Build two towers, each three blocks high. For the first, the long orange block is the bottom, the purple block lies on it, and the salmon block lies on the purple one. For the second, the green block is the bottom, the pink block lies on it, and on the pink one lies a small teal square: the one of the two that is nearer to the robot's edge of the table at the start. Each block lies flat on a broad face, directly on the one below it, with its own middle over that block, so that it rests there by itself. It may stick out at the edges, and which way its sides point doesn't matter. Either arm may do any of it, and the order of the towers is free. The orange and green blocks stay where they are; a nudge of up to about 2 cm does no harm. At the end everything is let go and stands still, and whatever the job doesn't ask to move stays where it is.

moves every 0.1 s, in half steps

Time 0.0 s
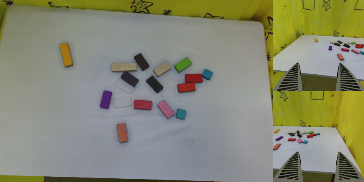C575 R575666221496544590600502503119e571644063 L459665215497546589600498505119e456643059 E500527

B504502500 E499502
B509504498
B513506497
B517508497
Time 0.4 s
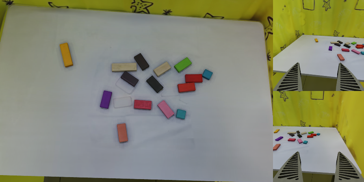C575 R574666223496544590600502503119e571644065 L459665216497546589600498505119e456643060 E500527

B519509496
B520510496
B520510496
B521510496
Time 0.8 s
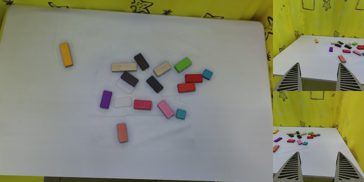C575 R573666226497544590600502503119e569644068 L458665220497546589600498504119e454643064 E500527

B521510496
B521510495
B520510495
B520510496
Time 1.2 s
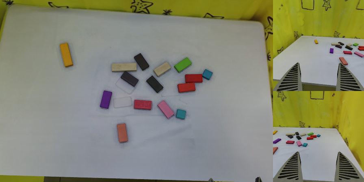C575 R572666230498544590600502502119e566644072 L457665226498546589600498503119e451643070 E500527

B520510496
B520510496
B520510496
B520510496
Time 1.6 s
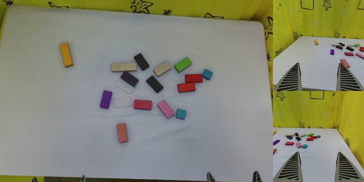C575 R571666234498544590600502501119e564644076 L456665231499546589600498502119e449643074 E500527

B520510496
B520510495
B520510495
B520511495
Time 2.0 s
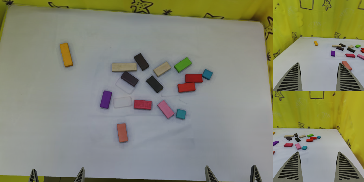C575 R570666238499544590600502500119e562644080 L455665236500546589600498501119e447643079 E500527

B520511496
B520511496
B521510496
B521510496
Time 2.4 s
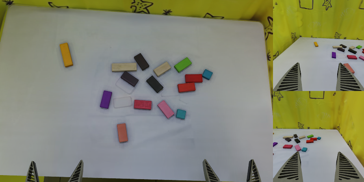C575 R569666242500544590600502499119e559644084 L454665240500546589600498501119e445643084 E500527

B521510496
B520510495
B520510495
B520510495
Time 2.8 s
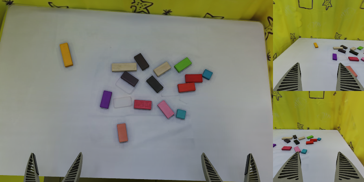C575 R568666246501544590600502498119e557644089 L453665246501546589600498500119e442643090 E500527

B520510496
B520510496
B520510496
B520510496
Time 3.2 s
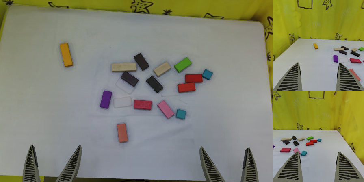C575 R567666250502544590600502498119e555644093 L452665251502546589600498499119e440643095 E500527

B520510496
B520510495
B520510495
B520511496
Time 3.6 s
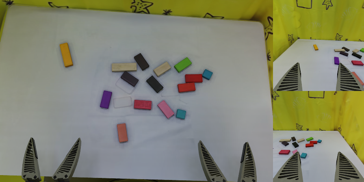C575 R567666254502544590600502497119e553644097 L451665256503546589600498498119e438643100 E500527

B520511496
B520511496
B520510496
B520510496
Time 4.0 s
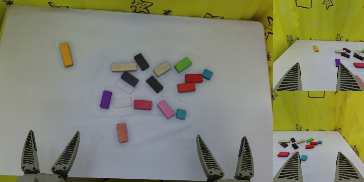C575 R566666258503544590600502496119e550644101 L450665261503546589600498497119e436643105 E500527

B520510495
B520510495
B520510496
B520510496
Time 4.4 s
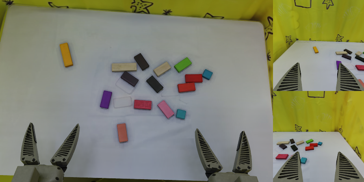C575 R565666262504544590600502495119e548644105 L450665266504546589600498496119e434643110 E500527

B520510496
B520510496
B520510495
B520510495
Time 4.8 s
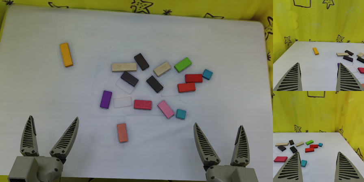C575 R564666266505544590600502494119e546644109 L449665271505546589600498495119e432643115 E500527

B521511495
B521511496
B521511496
B520510496
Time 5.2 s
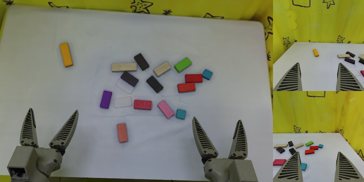C575 R564666271505544590600502493119e544644114 L448665276506546589600498494119e430643121 E500527

B520510496
B520510496
B520510496
B520510495
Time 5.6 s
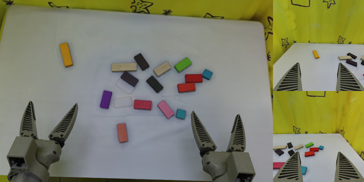C575 R563666275506544590600502492119e542644118 L448665281506546589600498494119e428643126 E500527

B520510495
B520510495
B520511496
B520511496
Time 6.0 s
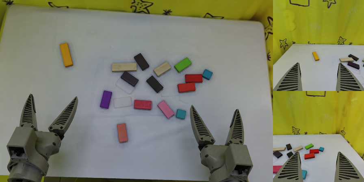C575 R562666279507544590600502492119e540644122 L447665286507546589600498493119e426643131 E500527

B520511496
B520510496
B520510496
B520510495
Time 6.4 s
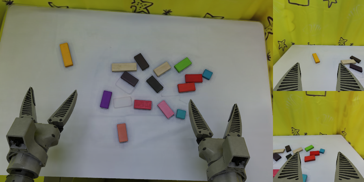C575 R562666283508544590600502491119e538644126 L447665291508546589600498492119e424643136 E500527

B520510495
B520510495
B520510496
B520510496
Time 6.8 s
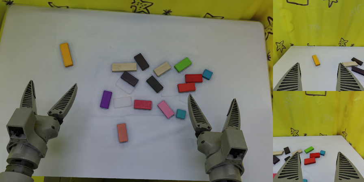C575 R561666287508544590599502490119e537644131 L446665296509546589600498491119e422643142 E500527

B520511496
B520511496
B520511496
B520510496
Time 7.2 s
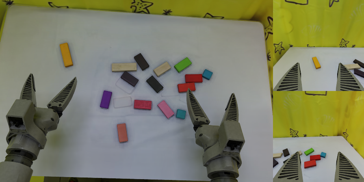C575 R561666291509544590599502489119e535644135 L446665301509546589600498490119e420643147 E500527

B520510496
B520510495
B520510495
B520510496
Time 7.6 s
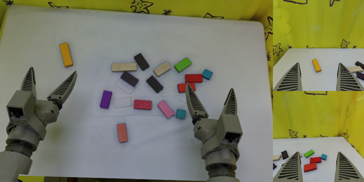C575 R560666294510544589599502488119e533644139 L446665306510546588599498489119e419643151 E500527

B520510496
B520511496
B520511496
B520511495
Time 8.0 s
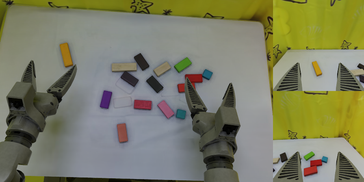C575 R560666299511544589599502487119e531644143 L445665311511546588599498489119e417643157 E500527

B515509496
B510506498
B506504499
hold
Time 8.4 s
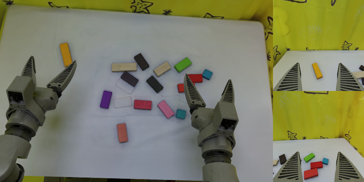C575 R560666302511544589599502487119e530644146 L445665314511546588599498488119e416643160 E500527

hold
hold
hold
R491506495498494500460 L511508493498500500460
R483514490498486500460 L524514485494502501460
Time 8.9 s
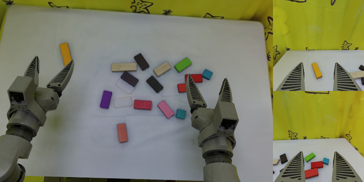C575 R559666301509544589599502490087e532644146 L446666314512546588599498488086e417643160 E500527

R468526482496476500460 L541524475490504501460
R459534474494470499476 L549528470490504503477
R459536472494468497486 L555532468490504503488
R461536472494466497500 L554536466488504501500
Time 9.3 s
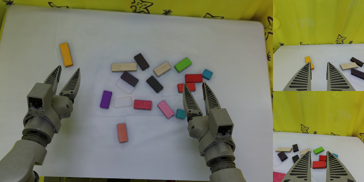C575 R550672296489547587599501511051e541646142 L456672308514553584599499485051e421643160 E500527

R474528481494476499500 L539526475490502501500
R476526481494478499500 L539524475490502501500
R461528478496472498500 L549528470490504503500
R474520485498476496500 L543524475492504503500
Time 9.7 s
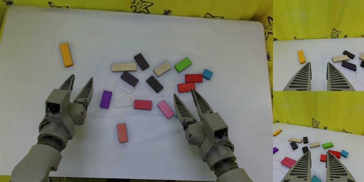C575 R543679291474551582596501529051e550645140 L465677302515558580598499483051e425643160 E500527

R472522483496476496500 L543528473490504501500
R464520482496472496500 L547532471488504503500
R474516487498478498500 L541524475492502503500
R481512490498482498500 L532518480494502501500
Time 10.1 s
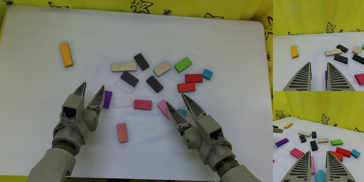C575 R538683287463554576590500543051e556644141 L473681298516563576598499481051e429643160 E500527

R477512491498482498500 L528520481492502501500e501496506
R481506494498484498500 L526518483494502503500e497496508
R485504496500486498500 L517512490496502502500
R490500497500490498500 L513510492
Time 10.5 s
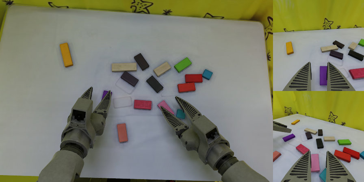C575 R533687284455556570584500554051e559642142 L478685294516566574598499479051e430643161 E500527

R492502497500494498500 L513508492496502500500
R492500499500494500500 L515506492
R492502499500494500500 L515506492
R492500499500494500500 L515506492498502500500
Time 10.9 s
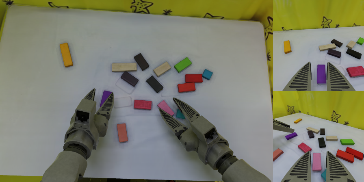C575 R532688283453557567582500557051e560641143 L480686293516567572598499479051e431642161 E500527

R490500499500494498500 L513508492e493496509
R494500501500494498500 L511506495496500500500e491496509
R498496502
R500496504
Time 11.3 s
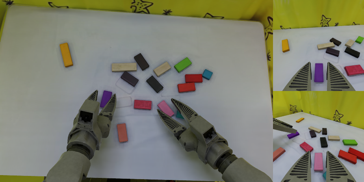C575 R531688283451557566580500560051e560641144 L482687292516568571598499479051e430642162 E500527

R498496502
R500496502
R500496502
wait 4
R500510500 L500512500
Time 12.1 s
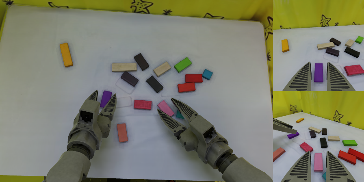C575 R531688283451557566580500560051e561641144 L482687292516568571598499478051e430642162 E500527

R500520500 L500520500
R500522500 L500518500
R500520498 L502516500
R500518498 L502514502
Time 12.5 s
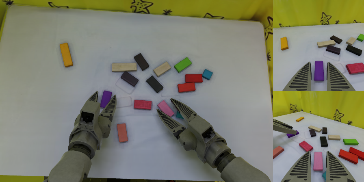C575 R530691283451557566580500560051e560641144 L482691292516569571598499479051e429642162 E500527

R500520498 L502514502e482500502
R500522498 L500512502502502500500e480500502
R500516496 L491506505
R500514496 L496506502
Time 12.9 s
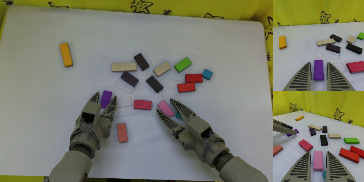C575 R530693284451557566580500560051e559641144 L482693292517568571597499478051e427642162 E500527

R502516498 L498508502
R502516496 L498506502
R500510496
R500508498
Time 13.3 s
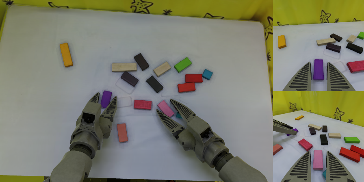C575 R530694284451557566580500560051e559641144 L482694292517568571597499478051e427642162 E500527

R500508498
R500508496
R500506498
R500506498
R502504498
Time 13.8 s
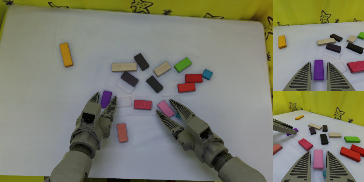C575 R530694283451557566580500560051e559641144 L482694292517568571597499478051e427642162 E500527

hold
hold
hold
hold
R500500500500500500467 L500500500500500500468
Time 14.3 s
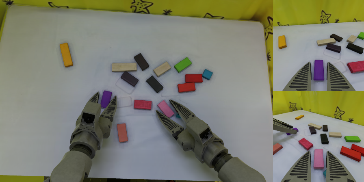C575 R530695283451557566580500560051e559641144 L482694292517568571597499478051e427643162 E500527

R500500500500500500467 L500500500500500500468
R500500500500500500486 L500500500500500500486
R500500500500500500490 L500500500500500500491
R500500500500500500490 L500500500500500500491
R500500500500500500490 L500500500500500500491
R500480500 L500484500
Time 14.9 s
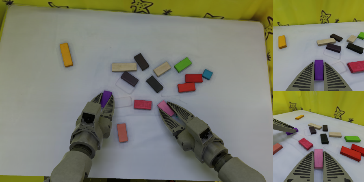C575 R530694283451557566580500560029e559641144 L482694292517568571597499478028e427642162 E500527

R500462500 L500466500
R507458511500508502490 L489460509
R510460519500512502490 L480464518500498500490
R512474531500520502490 L467474530500496500490
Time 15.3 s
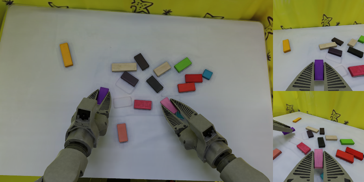C575 R533688286456558569584499554029e558641144 L479687294516568572598500479028e426641164 E500527

R517484544500528502490 L458482537
R516490549500530502490 L451492544500496500490
R518490550502530502490 L445496546500494500490
R510490535502520502490 L464492534e473482525
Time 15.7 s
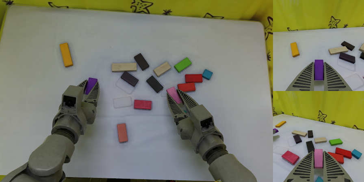C575 R537688294471557577593499536029e550642147 L470687302514568572598500481028e422638169 E500527

R510492533500520502490 L464492536500496498490e471478527
R521492542500526502490 L447496546
R510492535500520502490 L456494539500496500490
R510492537500522502490 L456492539502494500490
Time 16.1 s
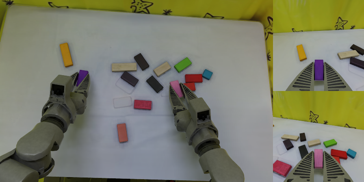C575 R541688301483558580598500521029e542641151 L461687309512568572599500484028e417633174 E500527

R519492542502526502490 L456494541
R508490535502520502490 L460494535
R506490532502516502490 L465494530500496500490
R510488531502516502490 L471494527
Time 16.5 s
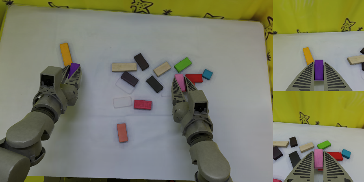C575 R544689307495557582600500506029e535639155 L454687315510568572599500486028e415630178 E500527

R507488527500514502490 L477492525
R505488524500510500490 L478494523502496498490
R504490520502508500490 L482494518
R506490515502506502490 L487496513
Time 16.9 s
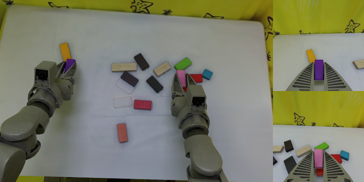C575 R545689310501558582600500499029e531636158 L450687319509568573599500488028e414628180 E500527

R506490513502506502490 L487494512
R506490515502506500490 L487494512
R504490514502506500490 L489494511
R506490513 L489496511
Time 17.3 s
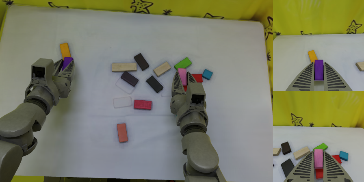C575 R546689312504557582600500495029e529635159 L448687321509568573599499488028e413626181 E500527

R503490512502504502490 L491496509
R503490510 L495496507
R499490508 L498494504
R503490506 L500494502
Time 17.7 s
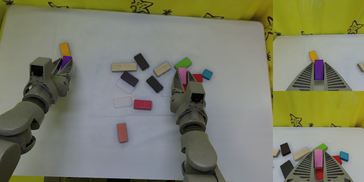C575 R546689313505557582600500494029e528634160 L447687321509568573599499488028e412626182 E500527

R503490506 L500496502
R503490506
R500492504
R500496502
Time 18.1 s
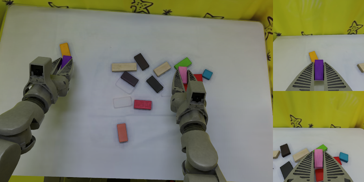C575 R546688313505557582600500494029e528634161 L447686322509568573599499488028e412625182 E500527

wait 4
R503500512 L497502510
R505502526 L495504523
R508504535 L492502535
R506504540 L490500539
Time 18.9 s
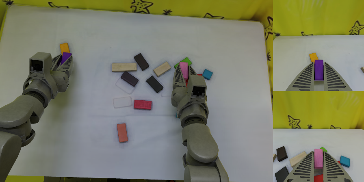C575 R548689318506557582600500493029e529630165 L446688326510568572599499488028e413621185 E500527

R506502536 L490498535
R505500528 L491496529
R502500522 L493496525
R502500514 L496496515
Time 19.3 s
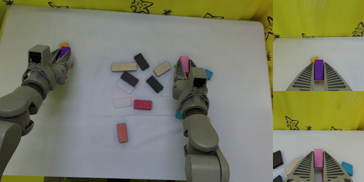C575 R549689323506557582600500493029e529625170 L445688331510568573599499488028e413615190 E500527

R501504510 L499500510
R501508508 L499508508
R501510508 L499508510
R501508508 L501506510
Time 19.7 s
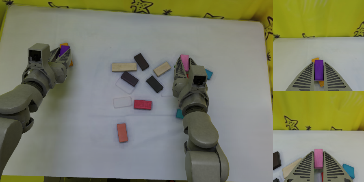C575 R549690325506557582600500493029e530622173 L444689332509568573599499488028e414613191 E500527

R498510504 L503506506
R498512500 L502508502
R498510498 L502506502
R498504498 L504502502
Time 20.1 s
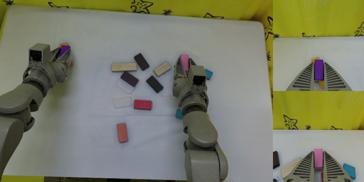C575 R549691326506556582600500493029e530621173 L444691333509568573599499488028e414612192 E500527

L504500502
R498504498
R498506498
R498504498
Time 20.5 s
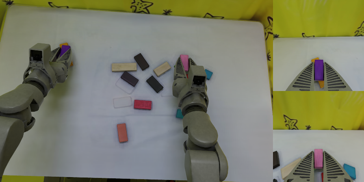C575 R549692326506556582600500493029e530621174 L444691333509568573599499488028e414612192 E500527

hold
hold
hold
R500502500498500500519 L500500500500498500520
R500502500498500500519 L500500500500498500520
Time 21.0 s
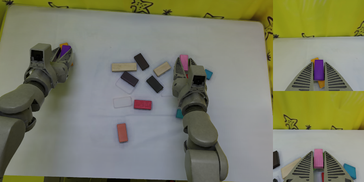C575 R549692326505557582600500493039e530620174 L444691333509568573599499488039e415612192 E500527

R500500500500500500513 L500500500500500500514
hold
hold
R500506498
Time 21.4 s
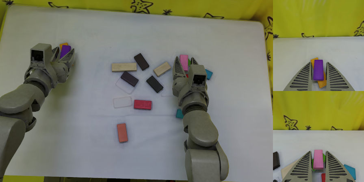C575 R549691326505557582600500493045e530620174 L445691333509568573599499488046e415612192 E500527

R500506498
R500490498 L498480498
R498478500 L498462500
R500478496 L508472485498506500500
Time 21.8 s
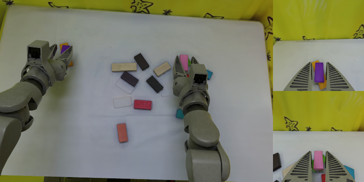C575 R549688326505557582600500494045e530621173 L444685334509567573599500487046e413613191 E500527

R499480492 L521484471498512498500
R498488484 L535500452498522500500
R500494478498502500500 L543510439498530500500
R500502482 L525516453496520500500
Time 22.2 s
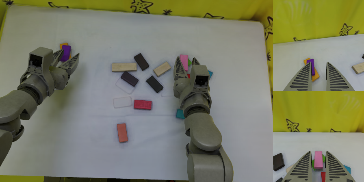C575 R549685323506557582600500493045e529625170 L451683326521567571596500472046e408618186 E500527

R498504478498504500500 L521516453496518500536
R497502472 L542510443498526500536
R497504474498504500500 L532512448498524500519
R498508468 L528512448498524500500
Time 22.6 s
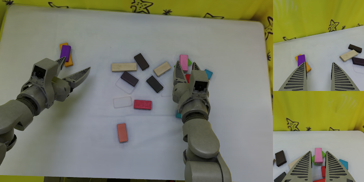C575 R548685319507557582600500491045e528628167 L457684317530568567591500459081e403621183 E500527

R495506460498504500500 L538508441498528500500
R500510464 L531508450498522500500
R500510462496504500500 L531508452500522500500
R501508456496506498500 L542508443500528500500
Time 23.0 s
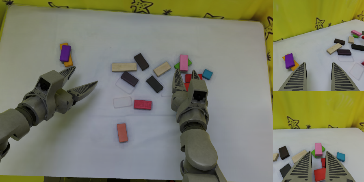C575 R548685312509558581599501488045e526634160 L466685306543568559581500441081e396621179 E500527

R498508462498506498500 L533506452498524500500
R500510462498506498506 L531504452498524500500
R501508456496506498506 L542502445500528500500
R501508460 L533500454500524500500
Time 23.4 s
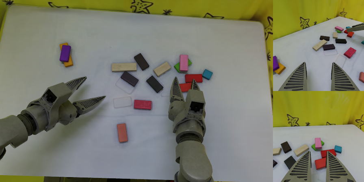C575 R547686304512559580599500485050e523637154 L473686296553568550569500427081e391619178 E500527

R501508460498504500500 L533504452500524498500
R503508453498506500500 L540502445500528498500
R503508459498506498500 L533502454500522500500
R502508462496506498500 L533500456500522500500
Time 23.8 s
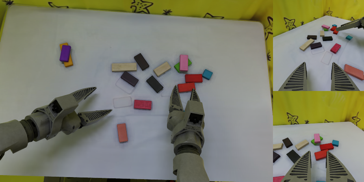C575 R546686297514560579598501482050e521640149 L479686287560568541557499418081e388618177 E500527

R499508458496506498500e499516470 L542500445500528500500
R500506464e505516473 L531500458502524500500
R500508464498502498500 L531498458502524500500
R497506460498504500500 L537502450500528500500
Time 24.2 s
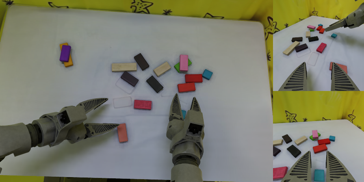C575 R547687290516561578598500479050e520643144 L487687276567568530541499409081e387616178 E500527

R494506466 L531500458500524500500
R495506474498502498500 L524498467500518500500
R498504480 L523498469500516500500
R498504482498502498500 L521500473500514502500
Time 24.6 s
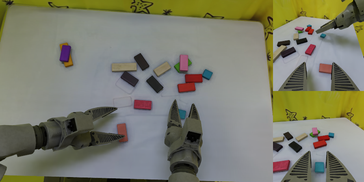C575 R546688284517562577597500478050e519645140 L493687268571568518526499403081e388614180 E500527

R500504486 L518500478502512502500
R499502488e509506491 L516498482500510500500
R501500492e513506494 L509500489500506500500
R503502492 L507500491500504500500
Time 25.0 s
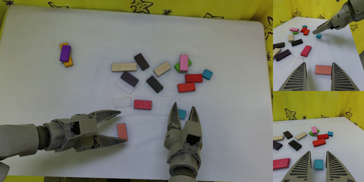C575 R546688283518562576597500477050e519645138 L495687265572568515520499402081e389613181 E500527

R499502492500502500500 L509502487500506500500
R495502491 L511502487500508500500
R495502491 L509500489500506500500
R497502490 L511500489500506500500
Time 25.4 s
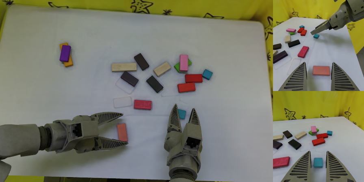C575 R546688281519562576597500476050e519646137 L496687263572568512517500401081e389613182 E500527

R497502492e510504497 L511500487
R497500494e510504499 L507500493
R502500498 L504502496
L502502496
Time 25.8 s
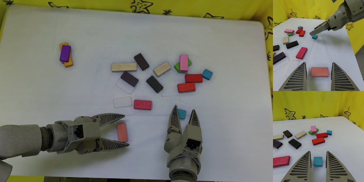C575 R546688280519562576597501476050e520646136 L498687262572568511515500401081e390613182 E500527

L502502496
L500504496
L500504498
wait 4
R500512500 L500512500
R500520498 L498520500
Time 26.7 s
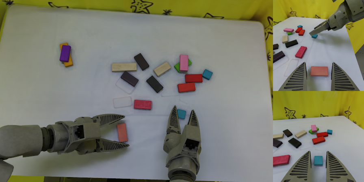C575 R546690280519562576597500476050e520647136 L497689262572569510515499401081e390613182 E500527

R500518500 L500518498
R498514500 L502514500
R498512502 L502512500
R500512502 L502512500
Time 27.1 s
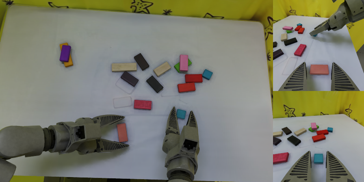C575 R545693280519562576597500476050e520647135 L497691261572569510515499401081e391614182 E500527

R500510502 L502512500
R500506500 L502506500
R500504500e512502501 L502506500
R500506502e514504500 L502508500
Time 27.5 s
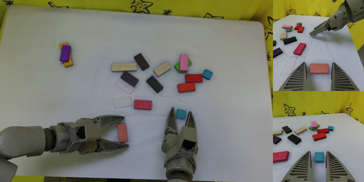C575 R545695280518562576597500476050e521647134 L497694261572569510515499401081e391615181 E500527

R506504501 L502506500
hold
hold
hold
hold
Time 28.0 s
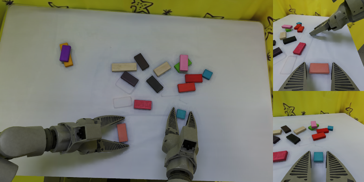C575 R545695280519562576597500476050e522648134 L497694261572568510515499401081e391615181 E500527

hold
hold
R500498502500500500468 L500500500500502500468
R500500502498500500468 L500500500500502500468
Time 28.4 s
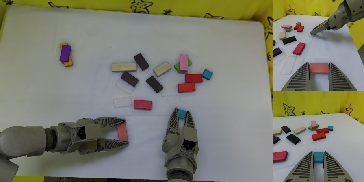C575 R545695280519562576597500476031e522648134 L497694261572568510514499401062e391615181 E500527

R500500500498500500486 L500498500500500500486
R500498500500500500490 L500498500500500498489
R500498500500500500490 L498498500500500500489
R500500500500500500490 L500498502500500500489
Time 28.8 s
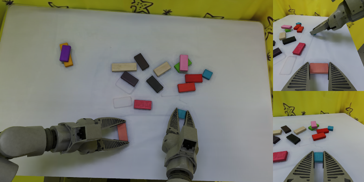C575 R545695280519563576597500476029e522648134 L498694261572568510514500401061e391615181 E500527

R500492500 L500480500
R500484500 L500462500
R502478502 L491456513500494498490
R502476504 L482460522500486498490
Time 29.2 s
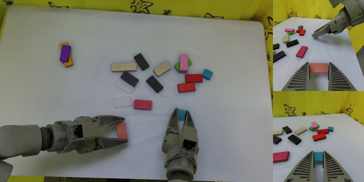C575 R545693279518563576597500477029e522647135 L496687263572568513517500402061e389614181 E500527

R505476509 L468478536500476500490
R504478514 L459494543498470500490
R506478519500498500490 L453502548498468500490
R506482521e519494524 L453504548498466500490
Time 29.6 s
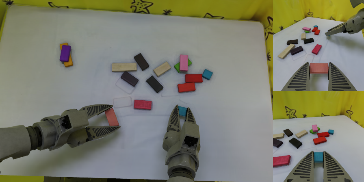C575 R545690281518563576597500477029e522646137 L489684272569568526535500406061e386615178 E500527

R506486517 L471504527498478500490
R508486519502498498490 L475506525498480500490
R501486524 L463498544500470498490
R500488520502496500490 L475502529498478498490
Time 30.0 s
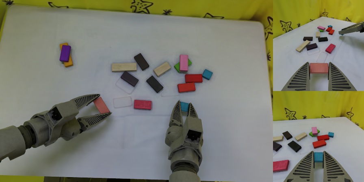C575 R546688285517563576598500478029e525645142 L480684282561568540555500416061e386619175 E500527

R499488528502494500490 L477506525496480500490
R505490540500494500490 L463500544498470500490
R504488534 L475500529500478498490
R504486536502496500490 L481504524498480498490
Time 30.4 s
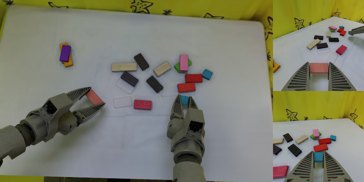C575 R546687290514563576598500481029e527643146 L474684289555568549567500425061e388621174 E500527

R503490542502494500490 L465502542498470498490
R504488534 L477502531498478498490
R504488534502496498490 L479506527498480498490
R501490542502494500490 L461500545500470500490
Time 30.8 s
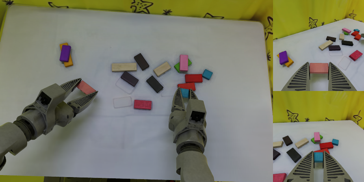C575 R547687297512563577599500485029e531641152 L466683299543568559581500441061e393625174 E500527

R504488534 L475502529500478500490
R504488534502494498490 L479504529498480498490
R501492540502492498490 L461504545498470498490
R508490533 L476500533500478500490
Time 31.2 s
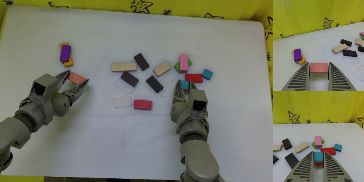C575 R547686303509563577599500489029e533638156 L459684306533568566590500456061e399627175 E500527

R505488530502498500490 L482498532500480498490
R502490532500496500490 L465498542500472500490
R503490528 L476498535500478500490
R504488522 L487498526500484498490
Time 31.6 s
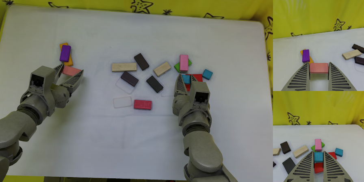C575 R548685308507563577600500490029e535634161 L453684313521568570596500472061e406628178 E500527

R500492516502496500490 L479496529500484498490
R500492514e513494507 L485494526500486500490
R505494511 L489492523502488500490
R505494511 L492494519502490500490
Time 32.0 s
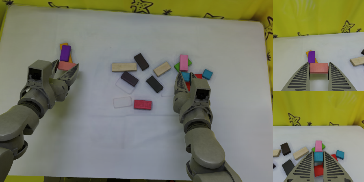C575 R548685310506563577600500492029e536633163 L449684318514568572598500481061e410627180 E500527

R503494508 L495496511
R501494510 L497494510500496498490
R499494512 L491496513500494500490
R499492512 L491496513502494500490
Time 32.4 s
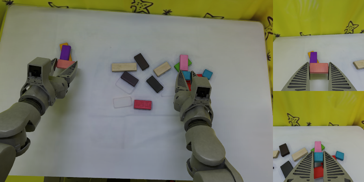C575 R548685311506563577600500492029e536632164 L448684320512569572599499485061e412626181 E500527

R497492512502496500490 L493494513502494500490e499494506
R499494512 L491496513502492500490
R505494509 L493496511
R501494508 L500496504
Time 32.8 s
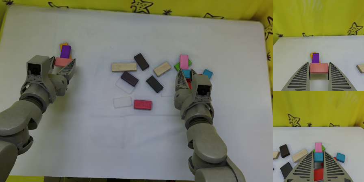C575 R548685313505563577600501493029e537631165 L446684321509568573599500488061e412625182 E500527

R500494504 L500496502
R500496504 L502496502
R498496504 L502498502
R500496502
R500496502
hold
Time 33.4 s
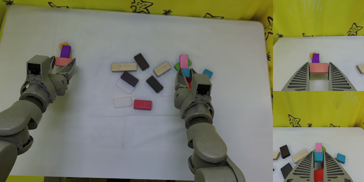C575 R548684313505563578600501493029e537630165 L447683321509568573599500489061e412625182 E500527

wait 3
R501502512 L497502512
R503504524 L495504523
R502500536 L494502533
R502498538 L490500535
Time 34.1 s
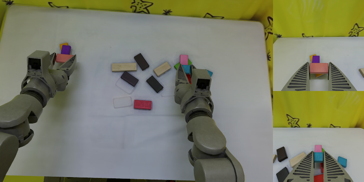C575 R549686317505563578600500493029e537627168 L447685325509568573599499489061e413622185 E500527

R502496536 L490498533
R501498530 L491498529
R499498524 L493498523
R497496512 L493498513
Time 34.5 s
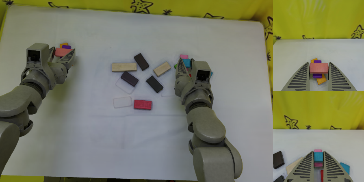C575 R549686323505563578600500493029e536621174 L445685331509568573599499489061e413616189 E500527

R497498508 L495502509
R499506508 L495508509
R499508510 L495508511
R499504510 L497506508
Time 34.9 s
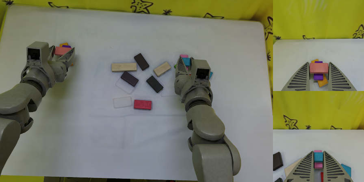C575 R549687325505563578600500493029e535618176 L444686333509568573599499489061e414614191 E500527

R499504506 L498506504
R498508502 L500510500
R498506500 L500508500
L500504500
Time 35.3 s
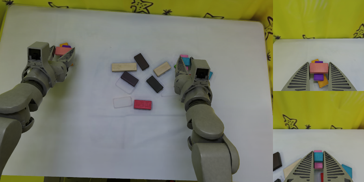C575 R549688325505563578600500493029e535617176 L444687333509568573599499489061e414613191 E500527

hold
hold
hold
hold
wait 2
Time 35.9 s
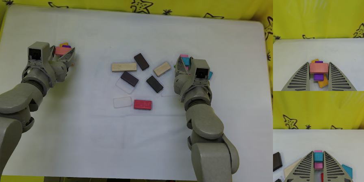C575 R549688325505563578600500493029e534617176 L444687333509568573599499489061e414613191 E500527

R498502500500500500519 L500500500500500500518
R498502500500500500519 L500500500500500500518
R500500500500500500513 L500500500500500500514
hold
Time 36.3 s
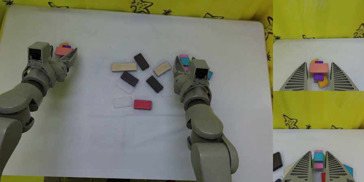C575 R549689325505563578600500493046e534617176 L444687333509568573599499489077e414613191 E500527

hold
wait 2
R500480500 L500482500
R500462500 L500462500
R501462472 L495458472
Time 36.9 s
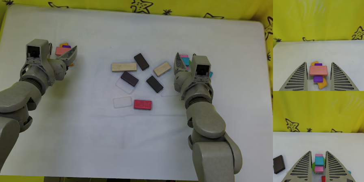C575 R548682326505562579600499494046e535618175 L445682333509567574599500488077e413614190 E500527

R500470444 L492462447
R500492444 L492488447
R500506462 L494502462
R501508474 L495502474
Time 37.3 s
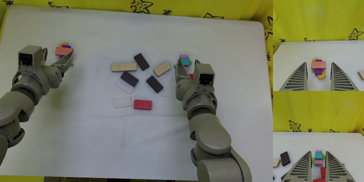C575 R548677318505562578600499494046e537626169 L444677325509567574599500488077e411622185 E500527

R500508478 L496502480
R500508480 L496504482
R500506482 L496502482
R502506482 L496502482
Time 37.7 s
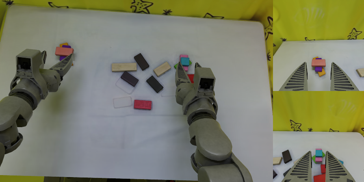C575 R548676315505562578600499494046e537628167 L444676323509567573599500488077e411624183 E500527

R502506482 L496502482
R500508486 L496504486
R501508492 L497506492
R501508494 L498504496e492494503
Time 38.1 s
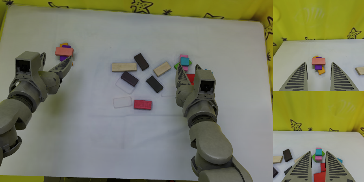C575 R548676314505562578600499494046e537630166 L444676321509567573599499488077e410625182 E500527

R501508494 L498504496e492494503
R501510494 L494502499
R501510494
R502506496
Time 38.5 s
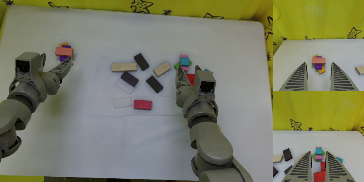C575 R548677313505562578600500494046e537630166 L443676320509568573599499488077e409625182 E500527

hold
hold
hold
hold
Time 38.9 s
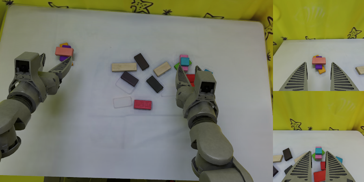C575 R548677313505562578600500494046e537630166 L443676320509568573599499489077e409625182 E500527

hold
hold
hold
hold
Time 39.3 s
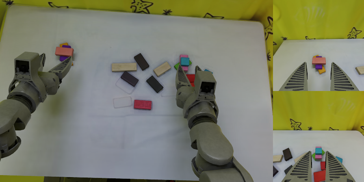C575 R548677313505562578600500493046e537630166 L443676320509568573599499489077e409624182 E500527

hold
hold
hold
hold
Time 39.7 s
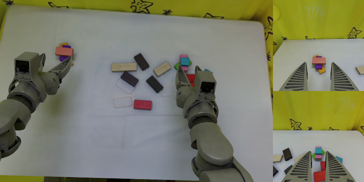C575 R548677313505562578600500493046e537630166 L443676320509568573599499489077e409624182 E500527

hold
hold
hold
hold
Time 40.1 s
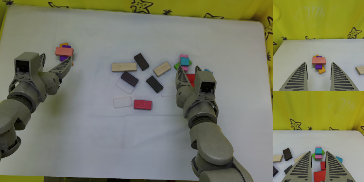C575 R548677313505562578600500493046e537630166 L443676320509568573599499489077e409624182 E500527

done
